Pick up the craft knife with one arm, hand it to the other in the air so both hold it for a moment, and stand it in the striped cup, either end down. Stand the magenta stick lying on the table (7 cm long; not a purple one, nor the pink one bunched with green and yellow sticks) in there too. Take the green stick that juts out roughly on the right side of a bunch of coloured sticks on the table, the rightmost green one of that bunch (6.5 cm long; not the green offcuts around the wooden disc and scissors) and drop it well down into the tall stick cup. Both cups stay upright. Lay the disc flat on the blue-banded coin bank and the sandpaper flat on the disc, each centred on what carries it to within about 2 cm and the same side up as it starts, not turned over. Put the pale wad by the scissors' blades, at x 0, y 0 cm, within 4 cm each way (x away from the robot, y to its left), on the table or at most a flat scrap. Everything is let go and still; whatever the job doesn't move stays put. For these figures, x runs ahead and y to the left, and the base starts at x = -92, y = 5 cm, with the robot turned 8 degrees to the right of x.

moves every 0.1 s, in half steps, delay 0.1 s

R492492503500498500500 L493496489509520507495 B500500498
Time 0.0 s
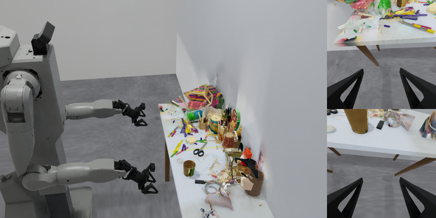C534 R491832561577564502514487402089e340798550 L472830707575563519514512402089e324798678 E500544

R479486517504492501500 L487494476516542512495
R469478520504490501491 L482488481524552515490e479474640
R461478519504488501491 L479486489528556516493e487462654
R452474524504484499490 L478486485528560518491e496452663
R446468525506482499495 L477486477530566520494e509440669
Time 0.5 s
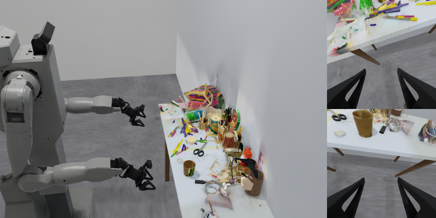C534 R486826562578562507519487403079e336797546 L469830703572569505485522404077e322794696 E500544

R442464526506480501493 L477484477531570521491e521428672
R442462528506480501495 L476482481535574523494e534416674
R444460527506480499492 L474484482535578523491e545406670
R442462526506478499495 L472482482537582523493e556400661
R440462526506478499493 L472482486539582526490e564396648
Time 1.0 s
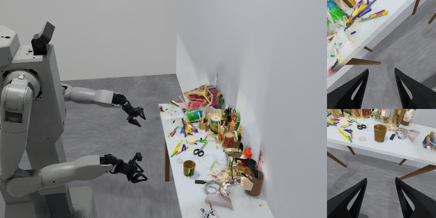C534 R475815567577560522534491406067e326794536 L467828696563577489448531421062e326784720 E500544

R442460524506478499495 L471482488539582526494e572396633
R442460528506478499492 L475480492539580524491e577400614
R444458525506480499495 L480476497537576521494e578410590
R442460526506480499493 L484476496534572519491e576422567
R442460526506478499495e469472445 L487476492532570519494e574436549
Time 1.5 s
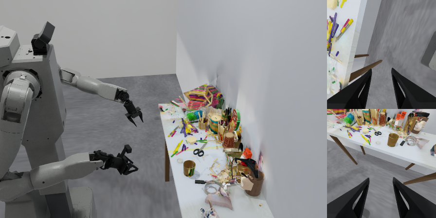C534 R462804573573556538549495413056e318790525 L461826691542589480413533464047e338769740 E500544

R440460526506478499495e471470444 L488478488530568518494e572448532
R442460522504478499500 L490478486530566518500e570458520
R442460524506480499500 L492478485528564516500e567466509
R444462527506482499500 L495478481526560516500e564476501
R448468525506484501500 L497478479522556513500
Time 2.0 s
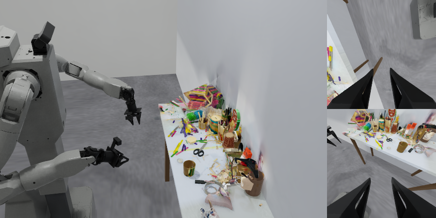C534 R450792577567552552563497422051e312783515 L456823687517598486404519520040e352759746 E500544

R455472522504484501500 L499480478518550513500
R463478517504488501500 L494484469518550513500
R468482516504490501500 L490486468518550513500
R478492513502494502500e493486481 L497490477509530507500
R486500510e498490484 L504494486502510502500
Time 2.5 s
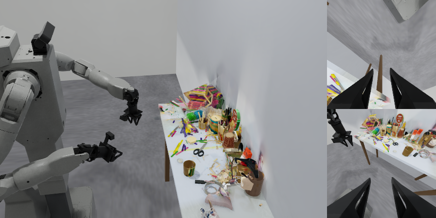C534 R442786580563550559569498428051e308780510 L453819682500600500420500560040e363756744 E500544

R493504505 L503500494
R493504507 L498504498
R493504507 L497506495
R493504507 L497506495
R495502505 L498504498
R495502503
R497502504
hold
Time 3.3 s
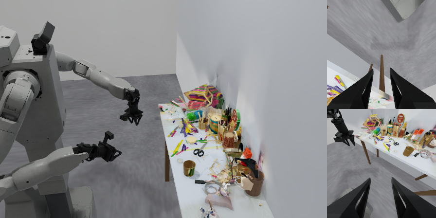C534 R441785580562550560570498428051e308779508 L454818681500600500422500562040e366755743 E500544

hold
B505499501
B510498502
B515497503
B518496503
B519495503
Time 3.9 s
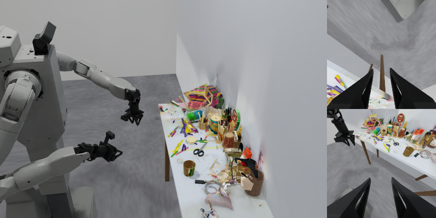C534 R443785581562551560570498429051e310779508 L456818682500600500422500562040e367756743 E500544

B519495503
B519495503
B519495503
B519495503
B519495503
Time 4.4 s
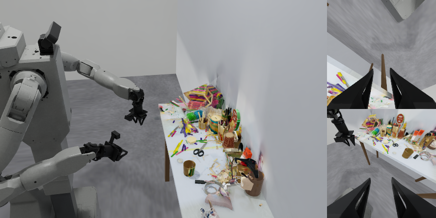C534 R449785581562551560571498429051e317779507 L462818682500600500421500562040e372756743 E500544

B519495503
B519495504
B519495504
B519495503
B519495503
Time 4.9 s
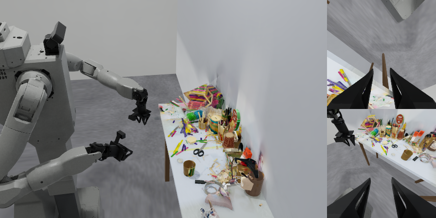C534 R456785582561551561571498430051e325779507 L467818683500600500421500561040e377756743 E500544

B519496503
B519496503
B519496503
B519495503
B519495503
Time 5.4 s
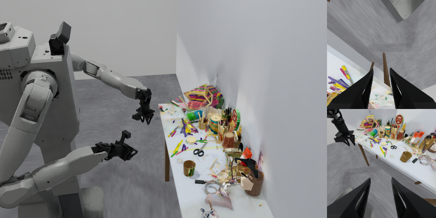C534 R462785582561551561572498430051e332779506 L473818684500600500420500560040e382756743 E500544

B519495503
B519495504
B519495504
B519495503
B519495503
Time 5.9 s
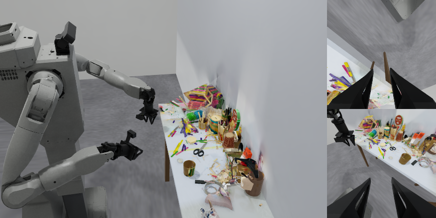C534 R469785583560551562572498431051e339779506 L478818685500600500420500560040e387756743 E500544

B519495503
B519495503
B519495503
B519495503
B519495504
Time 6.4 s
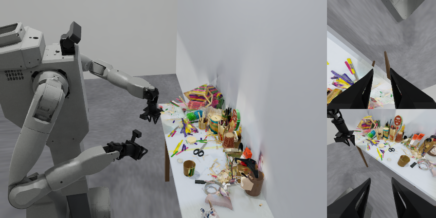C534 R475785584560551562573498432051e346779505 L484818685500600500419500559040e393756743 E500544

B519495504
B519495503
B519495503
B519495503
B519496503
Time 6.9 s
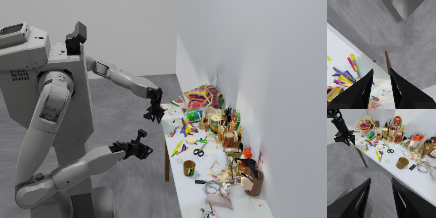C534 R482785585559551563574498432051e353779505 L490818686500600500419500558040e398756743 E500544

B519496503
B519496503
B519495504
B519495504
B519495503
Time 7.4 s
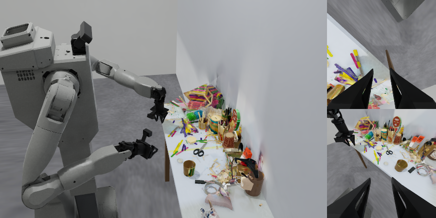C534 R488785586558551564574498433051e360779505 L495818687500600500418500558040e403756743 E500544

B519495503
B518495503
B518495503
B518495503
B519495503
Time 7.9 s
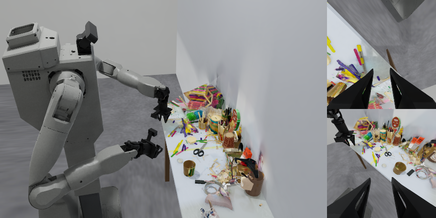C534 R494785587558551564575498434051e367779505 L500818688500600500418500557040e408756743 E500544

B519495503
B519495503
B519495504
B519495504
B519495503
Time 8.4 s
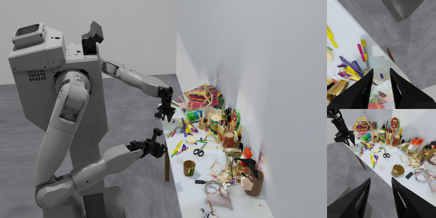C534 R501785587557551565575498434051e374779505 L506818689500600500417500556040e413756744 E500544

B519495503
B519495503
B519495503
B519495503
B519495503
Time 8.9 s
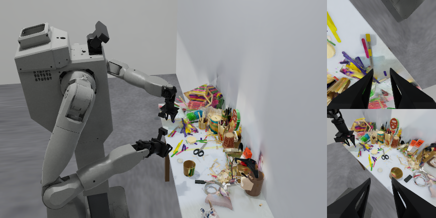C534 R507785588557551565576498435051e381779505 L512818690500600500417500555040e418756744 E500544

B519496503
B519496503
B519496503
B519495504
B514496503
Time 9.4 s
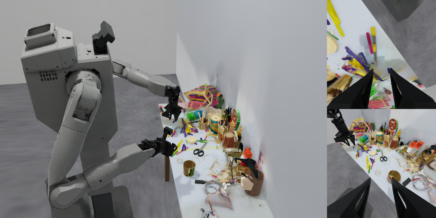C534 R514785590556551565576498436051e388779505 L517818691500600500416500555040e423756744 E500544

B509497502
B505498501
hold
hold
hold
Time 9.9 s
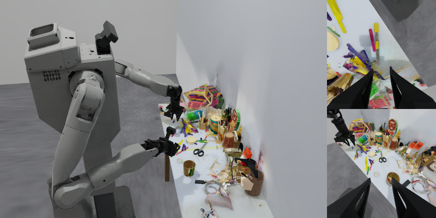C534 R517785590556551566577498436051e392779505 L520818692500600500416500554040e425756744 E500544

hold
L503516495
L506534491500498498500
L510548486
L505554481500498502500
L504546484
L503538488e508506492
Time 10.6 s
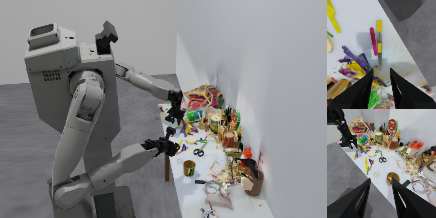C534 R517785590556551566577498436051e392779505 L521827690500600501415500553040e426759741 E500544

L501526494e505500497
L502518500
L507508504
L504508499
L502508499
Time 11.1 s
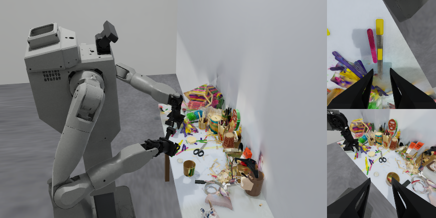C534 R517785590556551566577498436051e392779505 L521833690500600501415499553040e427760740 E500544

L501508496
L500508498
L500506498
L500508498
L500508498
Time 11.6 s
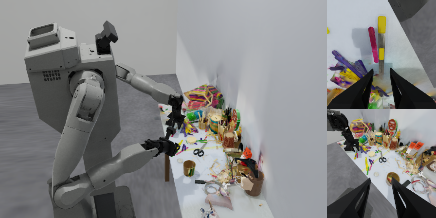C534 R517785590556551566577498436051e392779505 L522834690500600501415500553040e427760739 E500544

L499506498
L499506498
L499506498
L499506498
L499506498
L499506498
L499506498
L499504498
L499504498
L499504498
L499504498
L499504498
L499504498
L499504498
L498500500500498500489
L498498500500498500489
L498498500500500500478
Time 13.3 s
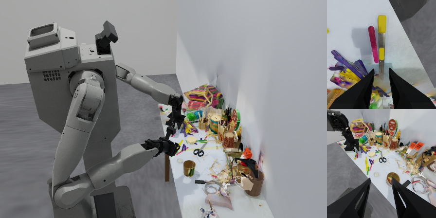C534 R517785590556551566577498436051e392779505 L522834690501600501415500553032e427760739 E500544

L499498498500500500484
L498498500500500500478
L496498501500500500487
Re503492486 L494472501498498501489
Re504492484 L494448499496498501489
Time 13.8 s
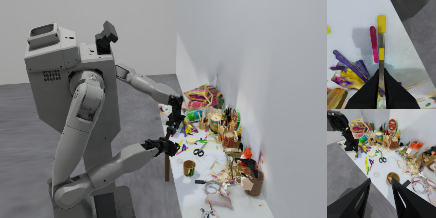C534 R517785591556550566577499436051e392778505 L522834689501600500415501552012e427760740 E500544

L500430490478486497489
L511424488463474493490
L508434483456470494490
L496452474458472496490
L490468458455472497490
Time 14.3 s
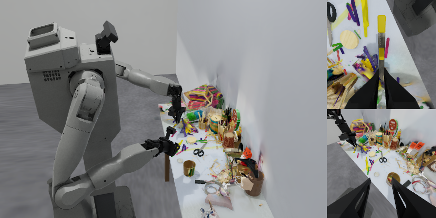C534 R517785591556551566577499436051e393778503 L524819685508596474408517534012e421758743 E500544

Re504492484 L492470449456472495490
Re504490483 L494478447456472495490
L495482445454474495490
L497488446453472497490
L496492441455472497490
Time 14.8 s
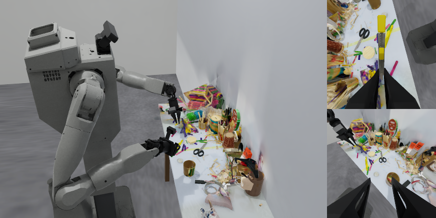C534 R517785590556551566577498436051e394777502 L524813673524577441404529500012e409764742 E500544

R499498531502502499500 L495492437453474497490
R500496560 L495490435454474495490
R505486598504504499500e538546556 L497490437454474495490
R517474615503508495500e549556580 L495488435452474495490
R516470627506508493500 L497486436452474495490
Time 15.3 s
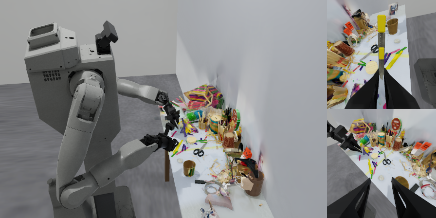C534 R515787604557551565575500434051e397782509 L525811658545548425411527464012e397775732 E500544

R516472627508508494500 L497486436452474495490
R514480604505508497500 L498484434452474495490
R513486581502506499500 L501484435452474495490
R512488542e523514532 L502484433454474495490
R509494513e518504502 L503484437456474495490
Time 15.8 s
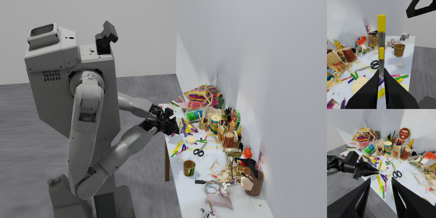C534 R516783631561546564573500431051e404793530 L525808643565513426424510435012e386786714 E500544

R508498494 L501486461472486497490
R503502495 L501492486490496498490
L508490510
L510486517
L506488508
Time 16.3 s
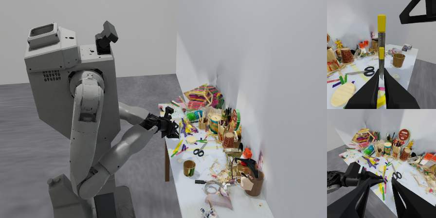C534 R517782632561546564572500431051e405793531 L525807635572501431431499428012e382791702 E500544

L507490506
L505492505
L503494505
hold
hold
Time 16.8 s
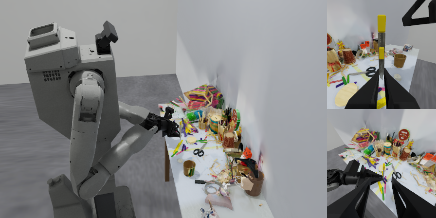C534 R517782632562546564572500431051e406793531 L526807636572500431431500428012e382791702 E500544

hold
R514510512
R527520523
R542524531
R544520538
R539518534
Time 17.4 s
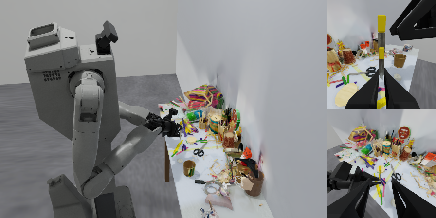C534 R523787634562547563572499430051e410794533 L526807636572500431431501428012e382791702 E500544

R532516530
R516506518502500499460e523502506
R505500512502500499460e514500495
R499498504500500498464
R500498500500500500484
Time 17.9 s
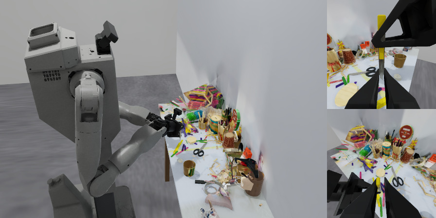C534 R528790639562547563572500430010e416795537 L526807636572500431431501428012e382791702 E500544

R500498500500500500495
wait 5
L500500498500500500531
L500500498500500500531
L500500500500500502525
L500500500500500502506
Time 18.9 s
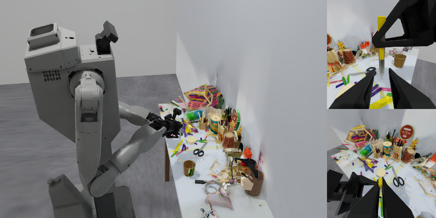C534 R528790640562547563572500430005e416795536 L526807636572500431431501428038e382791703 E500544

R502496476 L481496520
R504494451 L461494540
R508494407503508495496 L458498547510506502500
R505502384506516491496e440474424 L461508540519510505500
R498508372507524489496e416468430 L477506536534518506500
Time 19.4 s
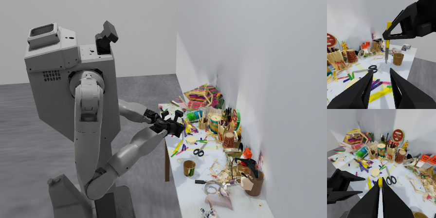C534 R531786627566542562568499427005e413793530 L520805643571503430429503429041e378788709 E500544

R498508368507528487496 L483500529544526507500
R495502369512528486495 L494498533550528508500
R498502368512530486495 L498494534548528506500
R498544390510530486495 L498494534548528506500
R493584428512528486495 L496498532548528506500
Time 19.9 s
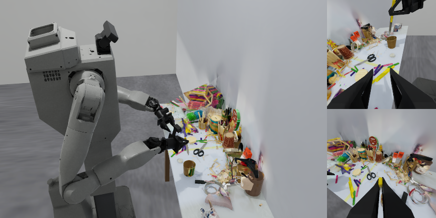C534 R534784594585526546548497412005e394787519 L515807650552536423415520452041e384778727 E500544

R486614472510520494495 L500498533548528506500
R488612489507516498495 L506496534548528506500
R494576501502506499495 L508494533548526506500
R499548498 L510492533548526506500
R500518498500500500525 L509494529544526505500
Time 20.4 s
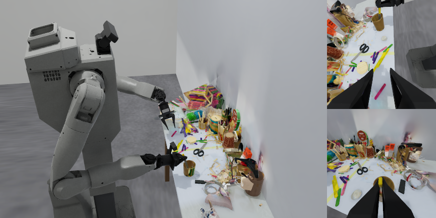C534 R532806589591519536537500407005e383786525 L513809656529570434405526485041e399769739 E500544

R503506497500502500525e498502510 L513492522531518501500
R502500499500502500520 L515492524533518502500
L505500528542522506500
L505502530548528508500
L519496533549526504500
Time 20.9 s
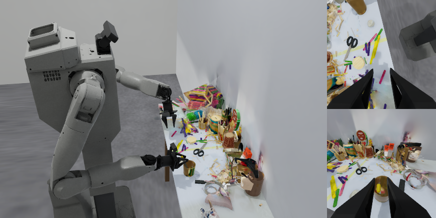C534 R532806588592519535536500407029e383786526 L512810662512590458403520515041e413762742 E500544

L521496532549528504500
R500474500 L517502525546528505500
R498448500 L516506520546528505500
R503420488500496498500 L515522516530518503500
R506414477498494500500 L512538509513508499500
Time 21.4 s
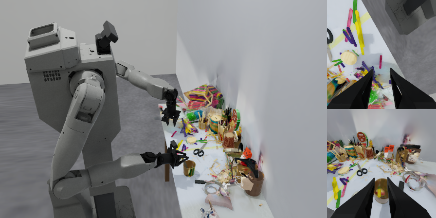C534 R533800588592519535536500407029e383786525 L513813669501600497410502543041e429757741 E500544

R506438467490480506500 L506554508e507498498
R501466478490478506500 L496542507e505492505
R504478474488472507500 L495540505
R503486478490478508500 L509518506
R504488474488472507500 L505510503
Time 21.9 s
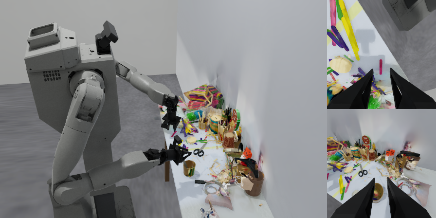C534 R534789581584526548550496414029e389782512 L514823670501600500411501545041e432757740 E500544

R506488477490478506500
R508492469488474507500
R509494473490478508500 Le511488507
R507500471487474509500 Le511486507
R509498473488478505500 L503496503
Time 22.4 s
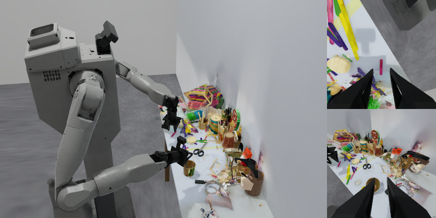C534 R535786576570536562568494427029e399774496 L514824669500600500411500545041e432756740 E500544

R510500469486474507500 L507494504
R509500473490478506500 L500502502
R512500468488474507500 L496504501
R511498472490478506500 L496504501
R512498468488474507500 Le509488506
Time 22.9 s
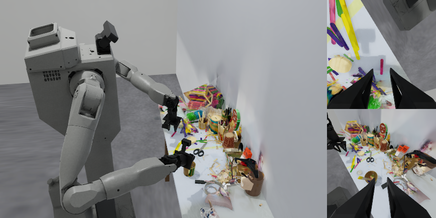C534 R537786569553546572582493444029e410764483 L514824670501600500411501545041e433755741 E500544

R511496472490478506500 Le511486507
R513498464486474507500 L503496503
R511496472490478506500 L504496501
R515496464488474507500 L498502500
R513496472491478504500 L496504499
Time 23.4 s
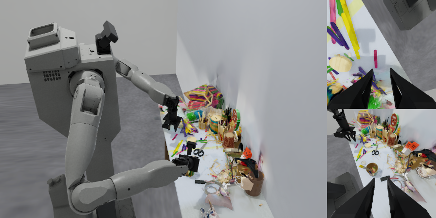C534 R538786562533555576593495463029e423752473 L515823670501600500411501545041e434754741 E500544

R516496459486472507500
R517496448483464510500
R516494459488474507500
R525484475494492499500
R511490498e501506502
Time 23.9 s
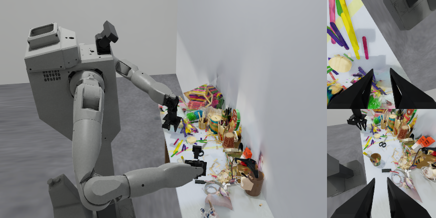C534 R541786553512565575599499484029e436741467 L515823670501600500411501545041e434753742 E500544

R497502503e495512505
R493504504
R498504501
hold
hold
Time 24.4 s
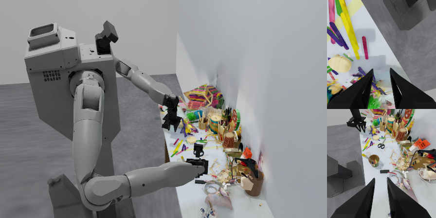C534 R542785554512564576599499485029e436741468 L515824670501600500411501545041e435754741 E500544

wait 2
L503502470500502502495
L507506438500502502495
L510510408500502500491
L510512391498504500494
L507522421
L507534456
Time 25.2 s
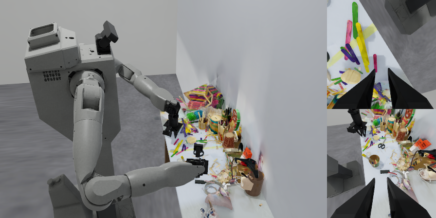C534 R542786554512564576599499485029e437741468 L516826654500600500411500546031e441758733 E500544

L503526488
L498516501e504498499
L498504500e506494501
hold
L506494501
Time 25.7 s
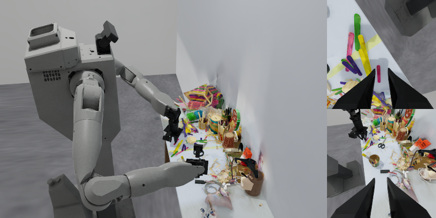C534 R542786554512564576599499485029e436741468 L516831650500600500411500547031e444760729 E500544

L504496501
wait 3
L503506505
L506514510
L504516507
L501516504
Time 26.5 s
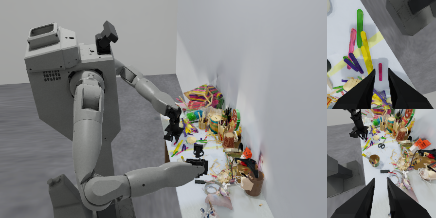C534 R542786554512564576599499485029e436741468 L517831651501600500411500546031e444760729 E500544

L500514500
L499514498
L497512497
L495512497
L497510495
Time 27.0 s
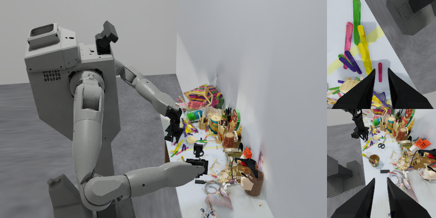C534 R542786554512564576599499485029e436741468 L518833653501600500411500545031e444760729 E500544

L497510495
L497510495
L497510495
L499508496500502500492
L499506494500502500492
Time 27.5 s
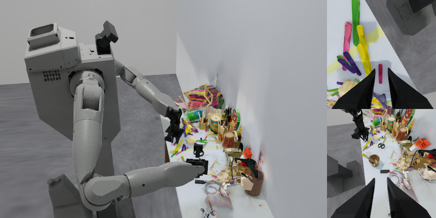C534 R542786554512564576599499485029e436741468 L518834653500600500411500545029e444760729 E500544

L502506492500502500486
L504506493500502500490
L501504494500502500491
L499504496
L497504495
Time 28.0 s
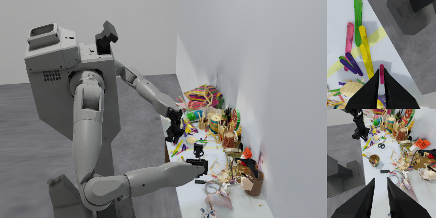C534 R542786554512564576599499485029e436741468 L519834652501600500411501546011e444761728 E500544

L497506497
L498480491
L500454484
L505428470482486500500
L516412461462470495500
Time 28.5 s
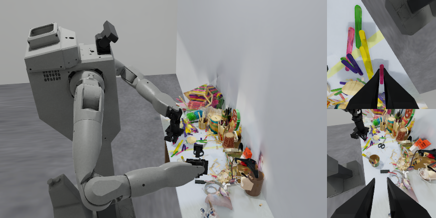C534 R542786554512564576599499485029e436741468 L518830650499600499411500545010e444760728 E500544

L512422458456464493500
L498448458459464498500
L490468440456466502500
L496468431455466499500
L500474424457466498500
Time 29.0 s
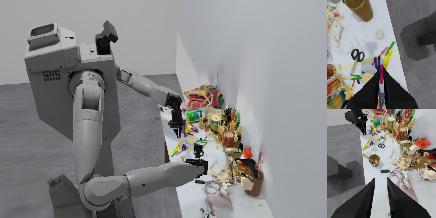C534 R542786553512564576599499485029e436741468 L524811638512592463402517511010e436766729 E500544

L499482419457466500500
L500488414455468499500
L499492411453466499500
L500492407452466501500
L504488406451464500500e424576389
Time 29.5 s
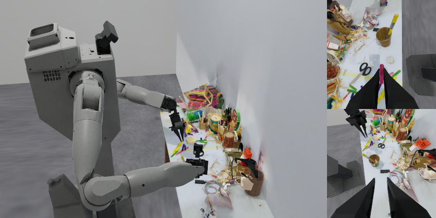C534 R542786553512564576599499485029e436741468 L528805621530573439405519475010e423780715 E500544

L506484399449462500500e420574372
L507484395447460499500e416568356
L507484397449462498500e420556353
L506484401451466498500e427544353
L501492435469480501500e452526402
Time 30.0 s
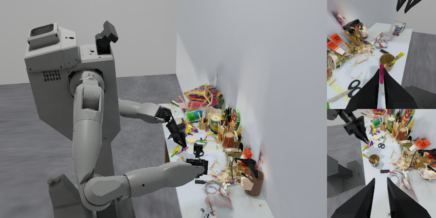C534 R541786553512564576599499485029e436741468 L532801602552547429418507444010e408794691 E500544

L498498467485492503500e478510454
L501498496
L508498510
L504500507
hold
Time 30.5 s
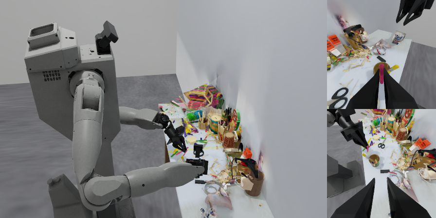C534 R541786553512564576599499485029e436741468 L531800595556540427421500439010e404797679 E500544

hold
L514502485500510500500
L528504468500520500500
L546506454502530499500
L553506445500536498500
L541530457500528498500
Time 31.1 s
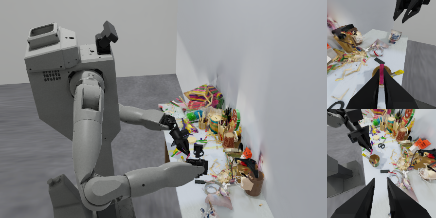C534 R542786554512564576599499485029e436741468 L536803589544540420412499452010e414795680 E500544

L530554477500518498500
L509560490500508500500
L495556495
L497528497500500502510
L497510497500500500510
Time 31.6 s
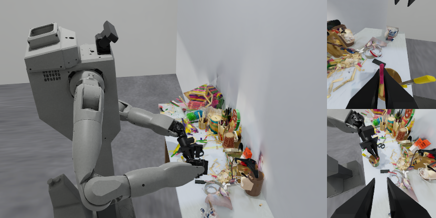C534 R542786553512564576599499485029e436741468 L541814585535540415408500462011e424792679 E500544

L497500497500500500506
L497500495
L488484518
L478466538
L470464555509508498505
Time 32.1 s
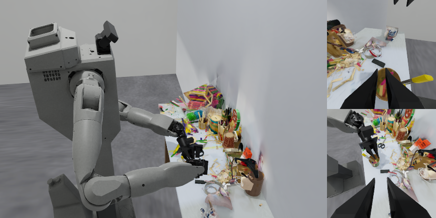C534 R541786553512564576599499484029e436741468 L540812585535539415407500462018e424792681 E500544

L472478565519512496505
L473486561532522495505
L477486552539532491500
L483488552544534490500
L489490553544532488500
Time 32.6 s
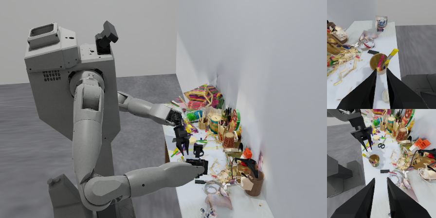C534 R542786553512564576599499485029e436741468 L531808598520557421402509482024e427787697 E500544

L484496548544532490505
L482502547544534490505
L483504545544534490505
L485504544544532490500
L486502542542532490500
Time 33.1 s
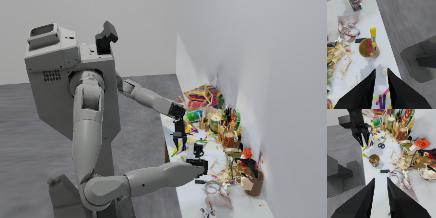C534 R542786553512564576599499485029e436741468 L524811608503583445403515517029e442774711 E500544

L484504539542534490500
L482506541542534490500
L482506541542534490500
L482510539541534491500
L483516537541534491500
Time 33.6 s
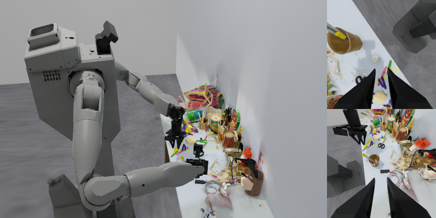C534 R542786553512564576599499485029e436741468 L517815618498598480414509551030e453763716 E500544

L490534526531526493500
L493548513520518495500
L495560505509508498500e510496492
L495564503e504502493
L501534502
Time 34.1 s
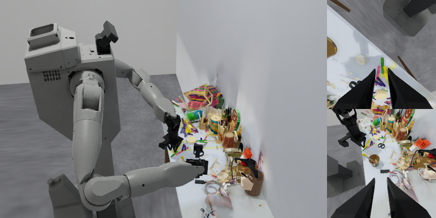C534 R542786553512564576599499485029e436741468 L514827624500600500425500566030e458759716 E500544

L508506500
L503498497
L501498496
L501498496
L501498496
hold
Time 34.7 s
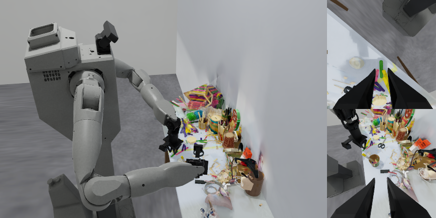C534 R542786553512564576599499485029e436741468 L514830624500600501424499565030e458759715 E500544

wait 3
L498508500
L498514500
L498520500
L498522500
L498520501
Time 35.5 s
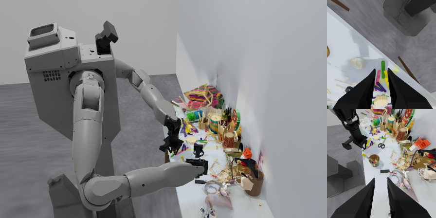C534 R542786553512564576599499485029e436741468 L515830624501600500424501565030e458759715 E500544

L496518501
L496516501
L498514501
L496512501
L498512501
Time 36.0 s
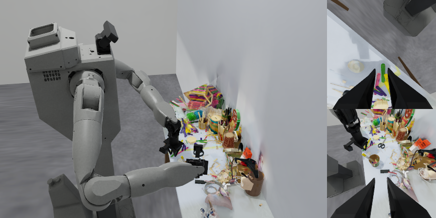C534 R542786553512564576599499485029e436741468 L515833624501600500424500565030e458760714 E500544

L496510499
L496510501
L496508501500500500493
L498508501502500500492
L497506503502500500486
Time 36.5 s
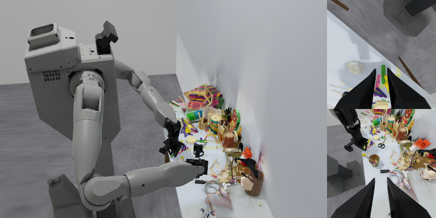C534 R542786553512564576599499485029e436741468 L515834623501600500424501565025e458761714 E500544

L498506501500500500491
L497506503500498502491
L497504503501498502495
L497504503502500500495
L497504503
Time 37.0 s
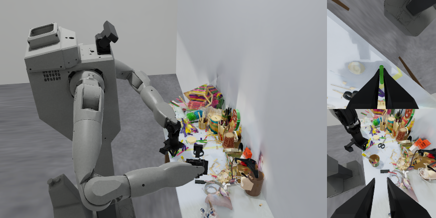C534 R542786553512564576599499485029e436741468 L515834623502600500424501565009e458761714 E500544

L497502497
L496502491
L493502486
L491500479
L487478478
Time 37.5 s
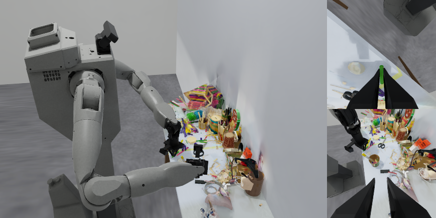C534 R542786553512564576599499485029e436741468 L515834623501600502424500565009e458761713 E500544

L485456476
L506428493486488497500
L530410511478476490500
L541408533470464487500
L533422541470458489500
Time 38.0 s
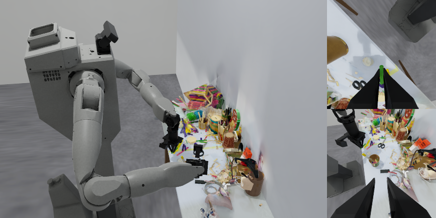C534 R541786553512564576599499484029e436741468 L516820620504599491418509557009e457760716 E500544

L528438540467458490500
L530446536465458490500
L540456538465458490500
L546462540465458490500
L550472541467458490500
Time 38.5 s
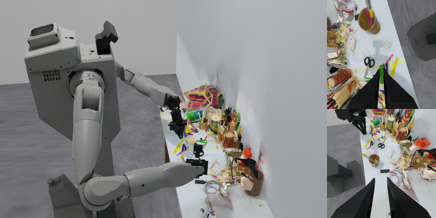C534 R541786553512564576599499484029e436741468 L528803629523591466406530516009e442763727 E500544

L550480541467458490500
L551486537465458490500
L553492537465458492500
L553496537465460492500
L556494532465460492500
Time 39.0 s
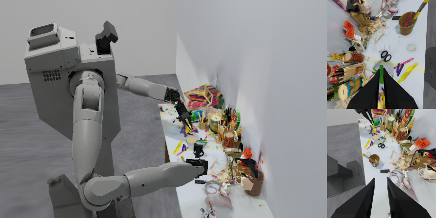C534 R541786553512564576599499484029e436741468 L543797641548575454412538470009e428772725 E500544

L557492530465458492500
L557490528464458489500e463558421
L557490528464460489500e470556412
L557492526463460491500
L561488529463460491500
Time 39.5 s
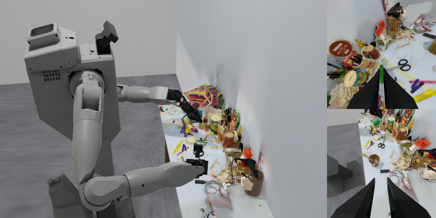C534 R541786553512564576599499484029e436741468 L559793652572555457435531430009e420785709 E500544

L565482530464458489500
L570482535464458487500
L572482534462458487500
L567484530465462490500
L563482530469466491500
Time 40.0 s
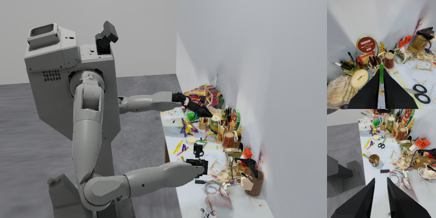C534 R541786553512564576599499484029e436741468 L576789663590535473468510406009e421792687 E500544

L538486513483482494500
L514490501494494499500
L503488503
L502490509
L502488507
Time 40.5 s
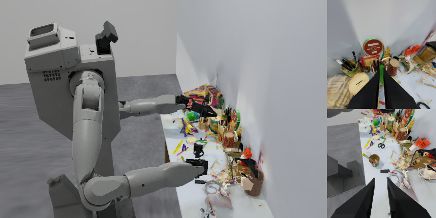C534 R541786553512564576599499484029e436741468 L582789664593531480479501402009e424793676 E500544

L502488509
L503492505
L501496502
hold
hold
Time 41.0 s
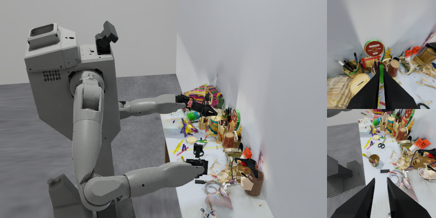C534 R541786553512564576599499484029e436741468 L582788665593530480479501402009e426792676 E500544

hold
L523502499
L546504497
L565504495
L570502490
L557524487
L540546489
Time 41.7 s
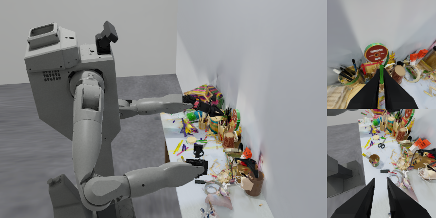C534 R541786553512564576599499484029e436741468 L594789666594530481480500402009e434789675 E500544

L518556494
L503558495
L499532496500502500513
L499512494500502500513
L499504496500502500509
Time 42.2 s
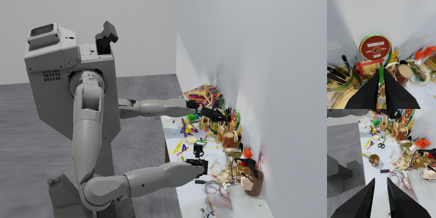C534 R541786553512564576599499484029e436741468 L598799665594530481480500402016e438788674 E500544

L499502496
L473492500500500500507
L447482506500500500507
L433484506502504500510e437522532
L432498510506508501507e438518543
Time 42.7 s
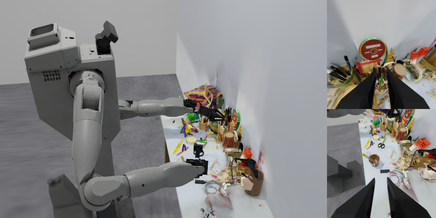C534 R541786553512564576599499484029e436741468 L592794664594529480479500402027e434789676 E500544

L443502513520524501509
L453504505531538501506
L463500510539544501509
L469492519539542499507
L471490518539544499510
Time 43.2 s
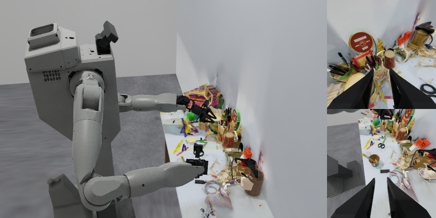C534 R541786553512564576599499484029e436741468 L579797662585537461453517413040e425789694 E500544

L472494514537542501507
L473498510535542500509
L473496508535542498506
L474498506535542498509
L476500507535542500507
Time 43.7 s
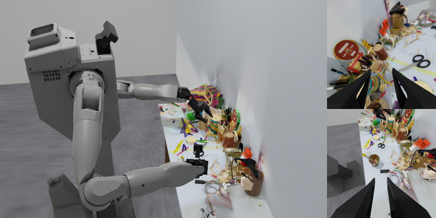C534 R541786553512564576599499484029e436741468 L571797662565552445424539447053e429778715 E500544

R501506506495488495500 L478500507535542500510
R502510509493480494500 L492494508521524499507
R509506513492474492500 L492496508521524499500
R519500507490474489500 L490504506515518499500
R520494509491472487500 L484510500522526501506
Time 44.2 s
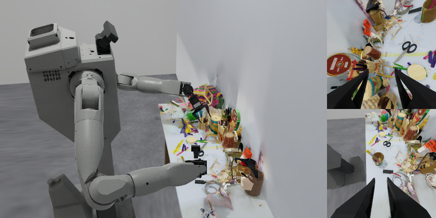C534 R539790556502567574600497499029e441741469 L565797661548565441414547482064e435770724 E500544

R519496507492476490500 L495500505515516499506
R519500509490474489500 L491502504521524499500
R514502510492474490500 L497496505513516499500
R515502516493470488505 L487504501522526501507
R513502513494476490505 L493500502515518499507
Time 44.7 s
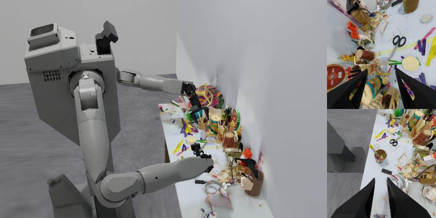C534 R541792558490574567597491524030e450743473 L561799660536575444412547506070e440765727 E500544

R517506516490468489500 L487504501521526499500
R514514520485454486500 L482502500527534500507
R518514527483444484500 L476508498534544502506
R521510532484440482500e570518550 L483500496533542500509
R524512530482440481500e573506546 L483500496533542498506
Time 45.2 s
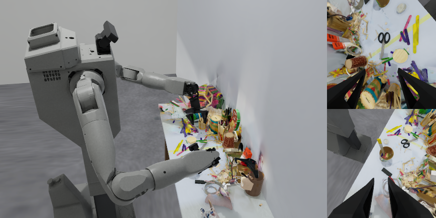C534 R542796561477582553582488556033e460747480 L555803660519587455418540542081e446759728 E500544

R524514526480436481505e574500545 L480502491533544500500
R526514527480434479505e573498546 L476504490533544500500
R528516529480432479505e571496548 L476506488533544500500
R525518531480432479500e567494547 L478506489533544500500
R524522528480434479500e560494543 L482514489533544500500
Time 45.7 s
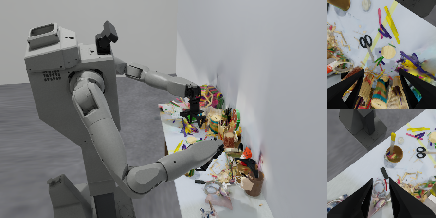C534 R544802566468591527547491588038e473748489 L548806659504598479442520579084e453754727 E500544

R523522524480436481500e552492539 L484518488533544500500
R520530521489460487500 L488530491524534502500
R517538516496478493500 L494540492516522502500e521488491
R505558505499492498500e514498512 L499554498508510500500e512494495
R500568502e511492505 L504556507
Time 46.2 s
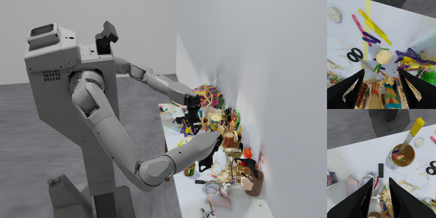C534 R548811571474596504509499600039e482749497 L544814655500600499468501595084e459752723 E500544

R501538496 L506530508
R514502491 L497514503
R511490497 L498506501
R504496499
hold
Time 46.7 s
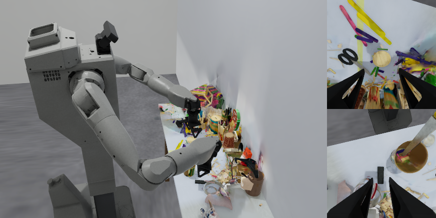C534 R547819571473596503510499600039e483748497 L545819657501600501468500595084e459752722 E500544

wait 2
L499524498
L497546495
L493564494500500502495
L491568496500500502495
L496550499
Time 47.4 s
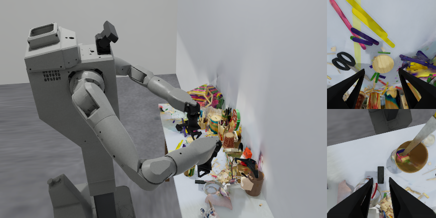C534 R547819571473596503509499600039e483748497 L545827656501600500469500595081e459755721 E500544

L498534500
L500516500500500500488
L500504500500500500488
L500500500500500500483
L502500500500500500490
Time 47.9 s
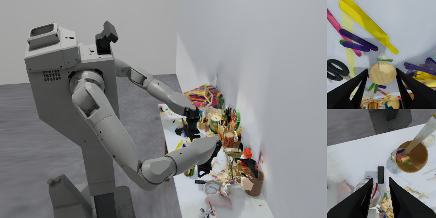C534 R547819571473596503509499600039e483748497 L544834656501600500469500595065e458757719 E500544

L501500502500500500484
L500498500500500500486
L505470503500498500487
L508442508500496500487
L518402511498476500490
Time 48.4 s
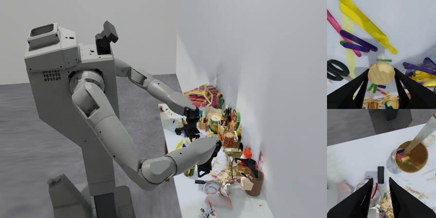C534 R547819571473596503509499600039e483748497 L544832656500600501469499595060e458756719 E500544

L526378521500456498490
L536380529501450496490
L543390535500450498490e525446525
L556414549500448500490e531444518
L574422567502446499490
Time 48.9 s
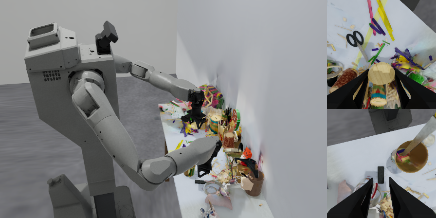C534 R547819571473596503509499600039e483748497 L550805660499600499435500576060e462748723 E500544

L586446578503444497490
L585468576500446498490
L586484570500448500490e541462477
L586492568500450502490e547460468
L580486562500460500490
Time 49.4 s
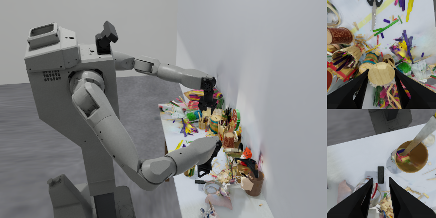C534 R547819571473596503509499600039e483748497 L570797680499600500407499538060e470739721 E500544

L570478550499468498490
L536488523500484498490
L512496501
L499500496
L499502498
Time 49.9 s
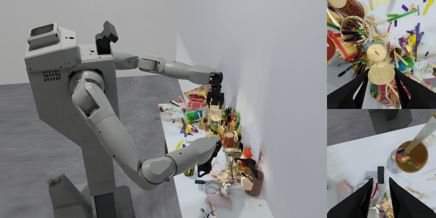C534 R547819571473596503509499600039e483748497 L581793689501600500402501520060e476735715 E500544

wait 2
L508520485
L517536473
L516552467
L511558472
L505548487
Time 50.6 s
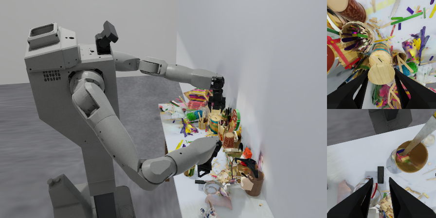C534 R548819571473596503509499600039e483748497 L584800684501600500402501520060e478736710 E500544

L503536497
L501516504500500500515
L501506506500500500515
L501498504500500500512
L503498505e503490505
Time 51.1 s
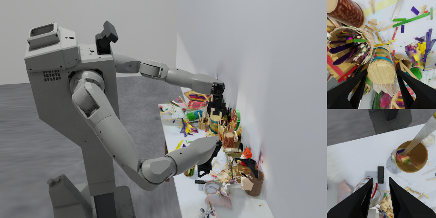C534 R548819571473596503509499600039e483748497 L584807682500600500402500520072e479739706 E500544

L503478505
L504456507
L504432509
L505420505
L505446503
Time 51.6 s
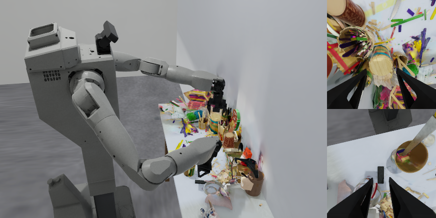C534 R548819571473596503509499600039e483748497 L584800682500600500402500521073e479736709 E500544

L505478503
hold
L496508499
L496506499
hold
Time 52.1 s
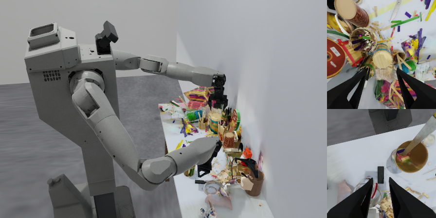C534 R548819571473596503509499600039e483748497 L585794682501600500402501521073e480733711 E500544

hold
hold
R494524501500500502500 L478486513498498501500
R490550500499500504500 L457472525494494501500
R491562502 L428462550487490501500
R486566507e509502513 L408458573483488502500
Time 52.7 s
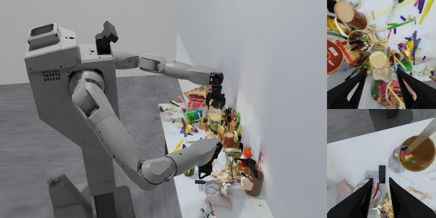C534 R549823569473596503510500599039e483749498 L579790683500600497402501519073e476733717 E500544

R489546512e515492508 L386466588481486504500e394490635
R507516504 L372472597479484503500e374486638
R500500500500500500500 L500500500500500500500 B500500500
R500500500500500500500 L500500500500500500500
R499498504 L506500477
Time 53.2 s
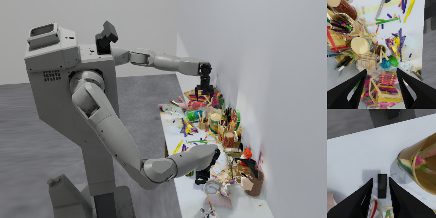C534 R546832570471596502509500600039e484750500 L566786697499599488401500510073e462733735 E500544

L495492478
L502496499
L501498504
hold
R500500502501500496492 L481496520496498499500
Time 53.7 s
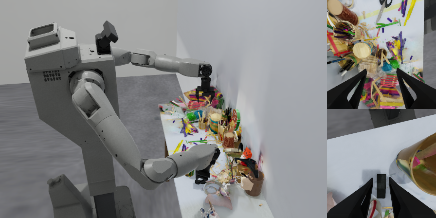C534 R546832571471596502509500600039e484750499 L566786693499599487401501512073e462733735 E500544

R500500502500500492492 L459492533494496501500
R498504501500500490493 L433496556489492502500
R498508493498502489500 L420500567487490503500
R498508491498502493500e501488488 L413502572487488503500e407484576
R499506494e506486493 L415500572487488501500e404478574
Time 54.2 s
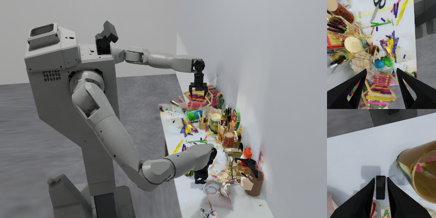C534 R544833571477597503509499600030e482750498 L554783702500598478400501508073e450733745 E500544

R509498496 L413494570487490501500
R507502498 L417488571485488501500
R502502499500502500491 L423498564489490502500
R502500499500502500491 L432504554491494502500
R502500499500500500489 L461504526
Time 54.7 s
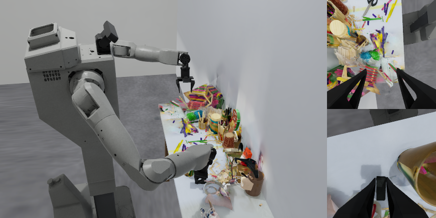C534 R545833571478597502509500600024e483748497 L535781718502595468400501498073e429729758 E500544

R502500499500500500492 L488502505
R505500497500500500488e509486496 L501502494
R502500499500500500488e509484496 L502500492e503488503
R498476510500502498489 L501500494e503486503
R484460515 L503494497
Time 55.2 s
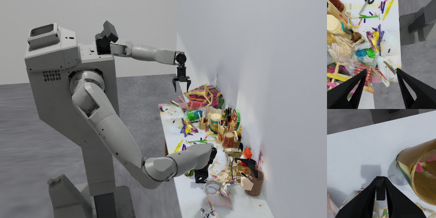C534 R545833572478597502508500600022e485746497 L531783720501594466400500497073e424727761 E500544

R487420511 L504494501
R497390503
R513362499501512496490 L498504500
R516354500499524496490
R520376534499532498490
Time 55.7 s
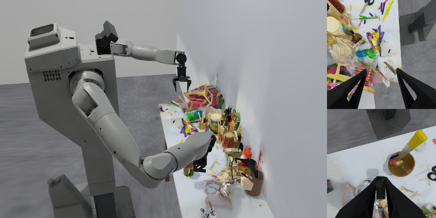C534 R543810574477597504515500599022e486739493 L531782720501594466400501498073e424727761 E500544

R526396568500538498490
R534436613502540499490e562486558
R537468635502538500490e572496583
R549482648502542500490e575506600 Le501488502
R553484655502544499490 Le503488505
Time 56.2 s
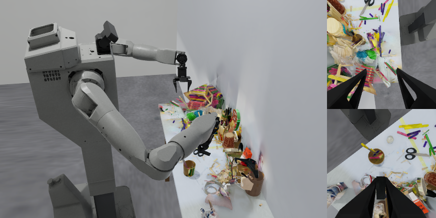C534 R550793591480597510549502587022e494735501 L532782719501594466400501498073e425726761 E500544

R549486654502544499490 L501496502
R546490651500546498490 L504494501
R547492649500546498490e554500618 L498502500
R548490653500546498490e551494623 L498504500
R552482650501544496490 L498504500
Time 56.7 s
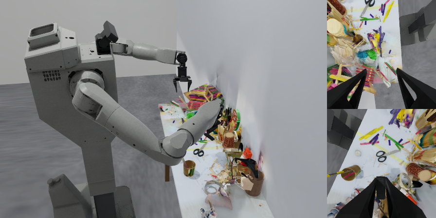C534 R562791624486597518580501560022e507739526 L532782719501594466400501498073e425725761 E500544

R548488651500544498490
R548494651500544498490e527498644
R547498655500546498490e520496655
R550500660499546498490e511494669
R551500664499546498490e501490685
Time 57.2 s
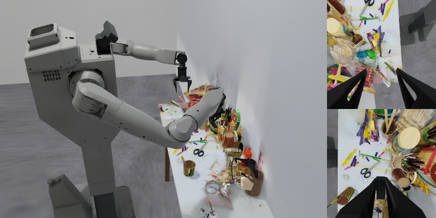C534 R573791653493597522596500528022e513739554 L532782719501594466400501498073e425725761 E500544

R546504651498542500490e492488677
R541508639498538500490e486482669
R527506601499526498490e487484624 Le501490502
R513500567499514498490e491486580 Le501490502
R500496533 L501496502
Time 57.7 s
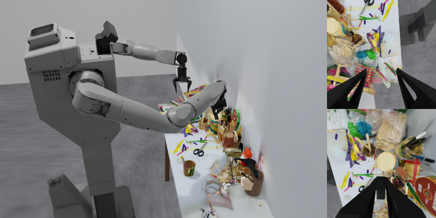C534 R581793676498597524600501504022e512739580 L531783719501594466400500498073e425724762 E500544

R503494505 L502494500
R510494494
R510494494 L498504500
R509494496
R507494496
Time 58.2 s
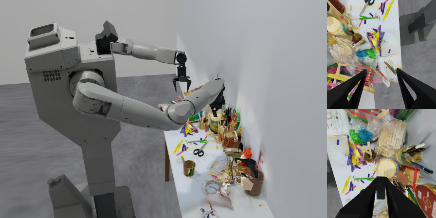C534 R580792680498597524600501504022e511738584 L531782720501594466400501498073e425724762 E500544

R503496497
R500502498
hold
hold
R497500503
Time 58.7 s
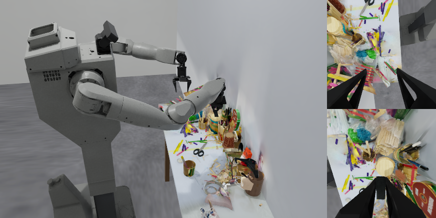C534 R581791679499597524600500503022e511737585 L531782720501594466400501498073e425724762 E500544

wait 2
R505512522
R510524542
R509538554
R501546556
R495540538
R494532517
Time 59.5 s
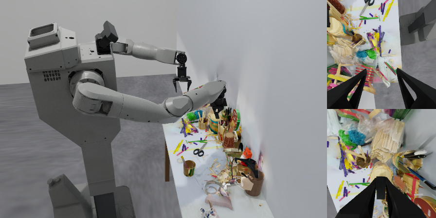C534 R584801686500597522600499504022e508736597 L532782719501594466400501498073e425724762 E500544

R499516504500500500521
R503508497500502500521
R500502500500500500515
hold
R499474498
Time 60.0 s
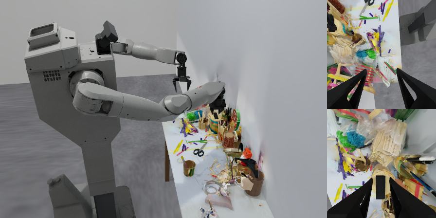C534 R584803688500598522600499504041e507736600 L531782720501594466400501498073e425724762 E500544

R497444497
R476432463498498500500
R462430429497494497500
R438470390494490499500e531532331
R420504365490486498500e516542317
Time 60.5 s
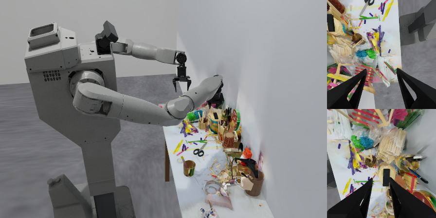C534 R578790686499597523600499507041e511736588 L531782720501594466400501498073e425724762 E500544

R399536349488482499505e502548309
R384550342486478499505e490548308
R377552338486476499508e481540310
R374550333484476498506e474532312
R373552329484476498508e467524315
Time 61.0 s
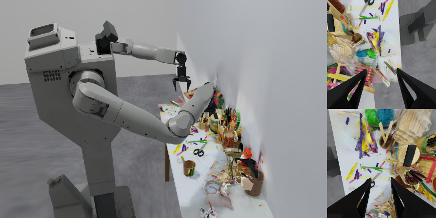C534 R563794664499599517598498518048e512743560 L531782720501594466400501498073e425724762 E500544

R372554326484474498506e460516319
R371554328484474498508e452510326
R371554330484474498506e447506332
R374552333486476499508e441500339
R377550338486476499505e437496346
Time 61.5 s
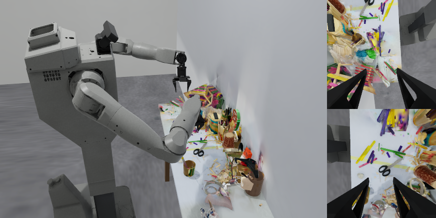C534 R542802637500600508594497533059e505746531 L531782720501594466400501498073e425724762 E500544

R396572361488482499500e434510377
R416594389490486500500e432524407
R450598436493494502500
R481582479
R497538503
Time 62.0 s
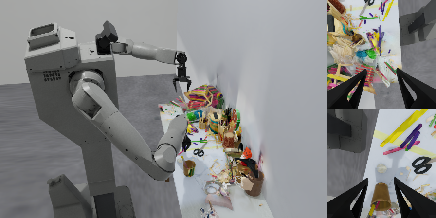C534 R523821612499600499590501544062e493749511 L532782719501594466400501498073e425724762 E500544

R504506507
R503496505
R501498504
hold
hold
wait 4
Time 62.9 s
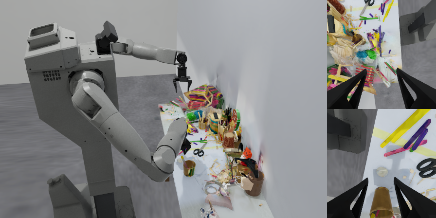C534 R524824612499600499590501543062e491751511 L532782719501594466400501498073e426724762 E500544

hold
R504516501
R504532501
R502540500
R497542495
R497532497e479526503
R497526497e479526503
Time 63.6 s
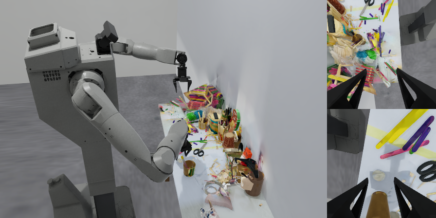C534 R526829613501600500590499544062e491754513 L532782719501594466400501498073e426724762 E500544

R488524497
R489520495
R495516495
R495514495
R495514497
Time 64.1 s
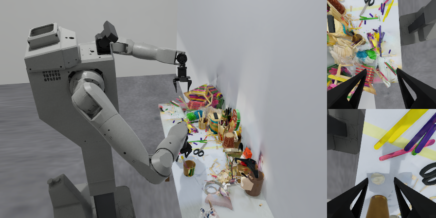C534 R526832614501600501590499543062e488757514 L532782719501594466400501498073e426724762 E500544

R497514497e484518500
R496512499e481520502
R486518497
R489514495
R495508495
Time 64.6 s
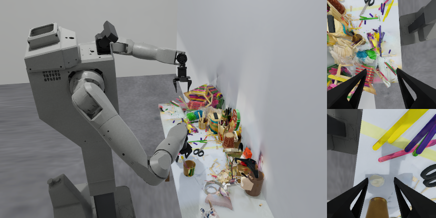C534 R526833614501600501590498544062e486759514 L532782719501594466400501498073e426724762 E500544

R497506495
R495506495
R497504497
R497504497
R499502498
hold
R499502498
hold
R496502499500500500484
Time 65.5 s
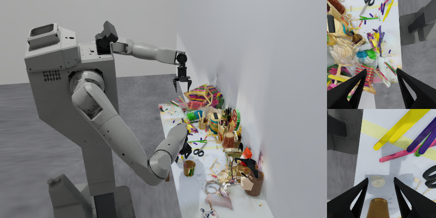C534 R526834614501600501590499543062e486760514 L532782719501594466400501498073e426724762 E500544

R492502498500500500484
R494500499500500498482
R500500500503500495491
R502500500503500497488e486512497
R503500503501500496493e485514501
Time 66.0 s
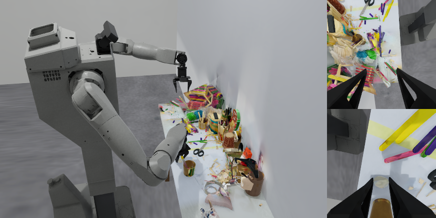C534 R524834613499600500590501543037e485760514 L532782719501594466400501498073e426724762 E500544

R498506500500498498492
R505500503501500496493
R512470511501500496493
R516438518501500496494
R539410544500500498504e536486531
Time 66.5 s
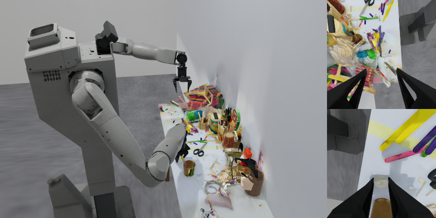C534 R523833613499600499590501544034e485761515 L532782719501594466400501498073e426724762 E500544

R561396570e554482558
R581424602
R585452617
R582482620
R575494623
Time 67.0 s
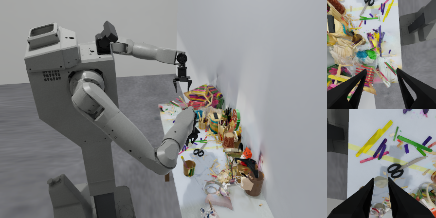C534 R540817631502600500590498543034e496758532 L532782719501594466400501498073e426724762 E500544

R577502623
R581508626e530486649
R569512613e523484637
R558514600e513484625
R530506565e506490578
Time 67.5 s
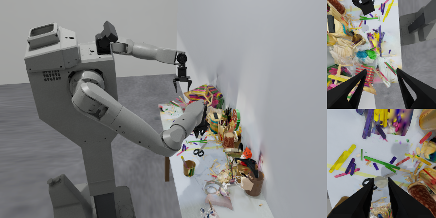C534 R557821654501600500590499543034e502757558 L532782719501594466400501498073e426724762 E500544

R505496530
R497492505
R501496496
R501498496
R501498496
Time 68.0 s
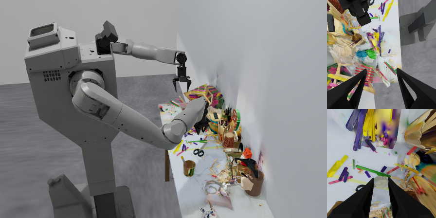C534 R558822661502600500590498544034e503756568 L531782720501594466400501498073e425724762 E500544

hold
hold
hold
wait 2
R490514514
R481530528
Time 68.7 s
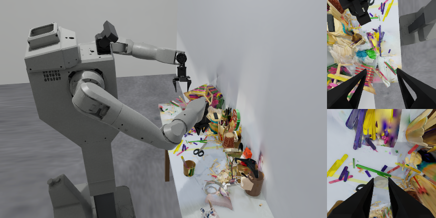C534 R558822660501600500590499544034e503756568 L531782720501594466400501498073e425724762 E500544

R475546535
R471556536
R476552521
R487538509
R497518505502498500514
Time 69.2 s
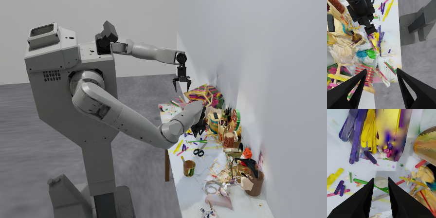C534 R554832666500600500590500544034e500759574 L531782720501594466400501498073e425724762 E500544

R499506504502500500513
R500502502500500500509
R501500502
R501470504
R499442504
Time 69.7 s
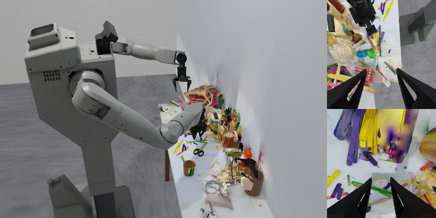C534 R554834665500600500590500544045e499760573 L531782720501594466400501498073e425724762 E500544

R501412496509508498500
R508398485517516498500
R506414460527528500500
R496434450533538502500
R485460435534540504500
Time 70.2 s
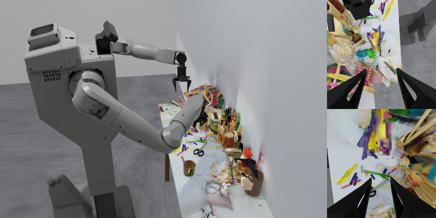C534 R555810665502599516595493530045e501759562 L531782720501594466400501498073e425724762 E500544

R470482429533538506500e418578408
R466490430535538507500e394590420
R465482432540544506500e369600437
R464472419546550505500e328622464
R464468403552556507500e291634486
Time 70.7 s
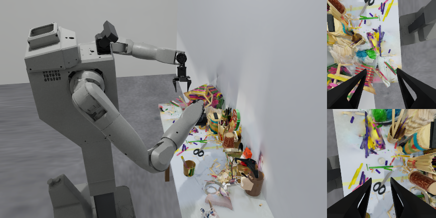C534 R552803653506592538600492503045e486772546 L531782720501594466400501498073e425724762 E500544

R467462391554562505500e268634507
R461460381558566506500e252630522
R465470391550558506500e283608521
R472482396540550506500e315586516
R480492406530542505500e349566512
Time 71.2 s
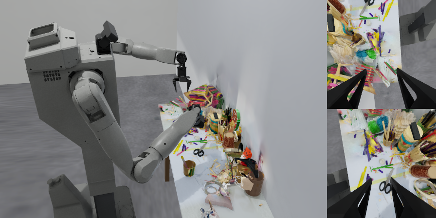C534 R548797646513583555599495484045e467785545 L531782720501594466400501498073e425724762 E500544

R481500425519532505500e385546509
R483506451512520503500e422530506
R482510481505508503500e458514504
R489504503
R501496506
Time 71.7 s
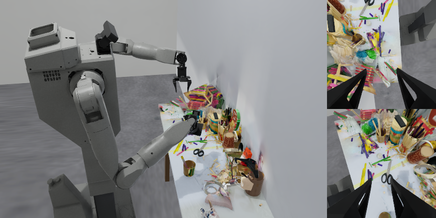C534 R546797634521577560594500467045e450792546 L531782719501594466400501498073e425724762 E500544

R501496504
R501498502
hold
hold
hold
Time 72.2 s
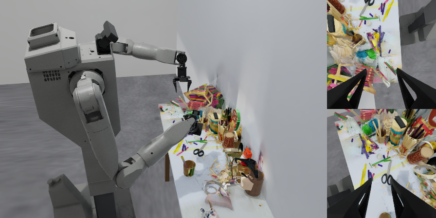C534 R546796635521577561594500467045e450792547 L532782719501594466400501498073e425724762 E500544

hold
hold
hold
hold
hold
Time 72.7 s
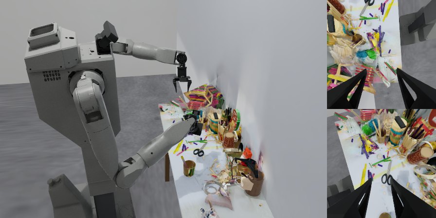C534 R546796635521577561594500467045e450792547 L532782719501594466400501498073e425724762 E500544

hold
hold
hold
hold
hold
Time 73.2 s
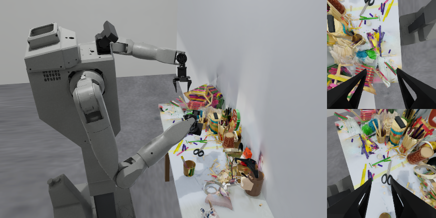C534 R546796635521577561594500467045e450792547 L532782719501594466400501498073e425724762 E500544

done
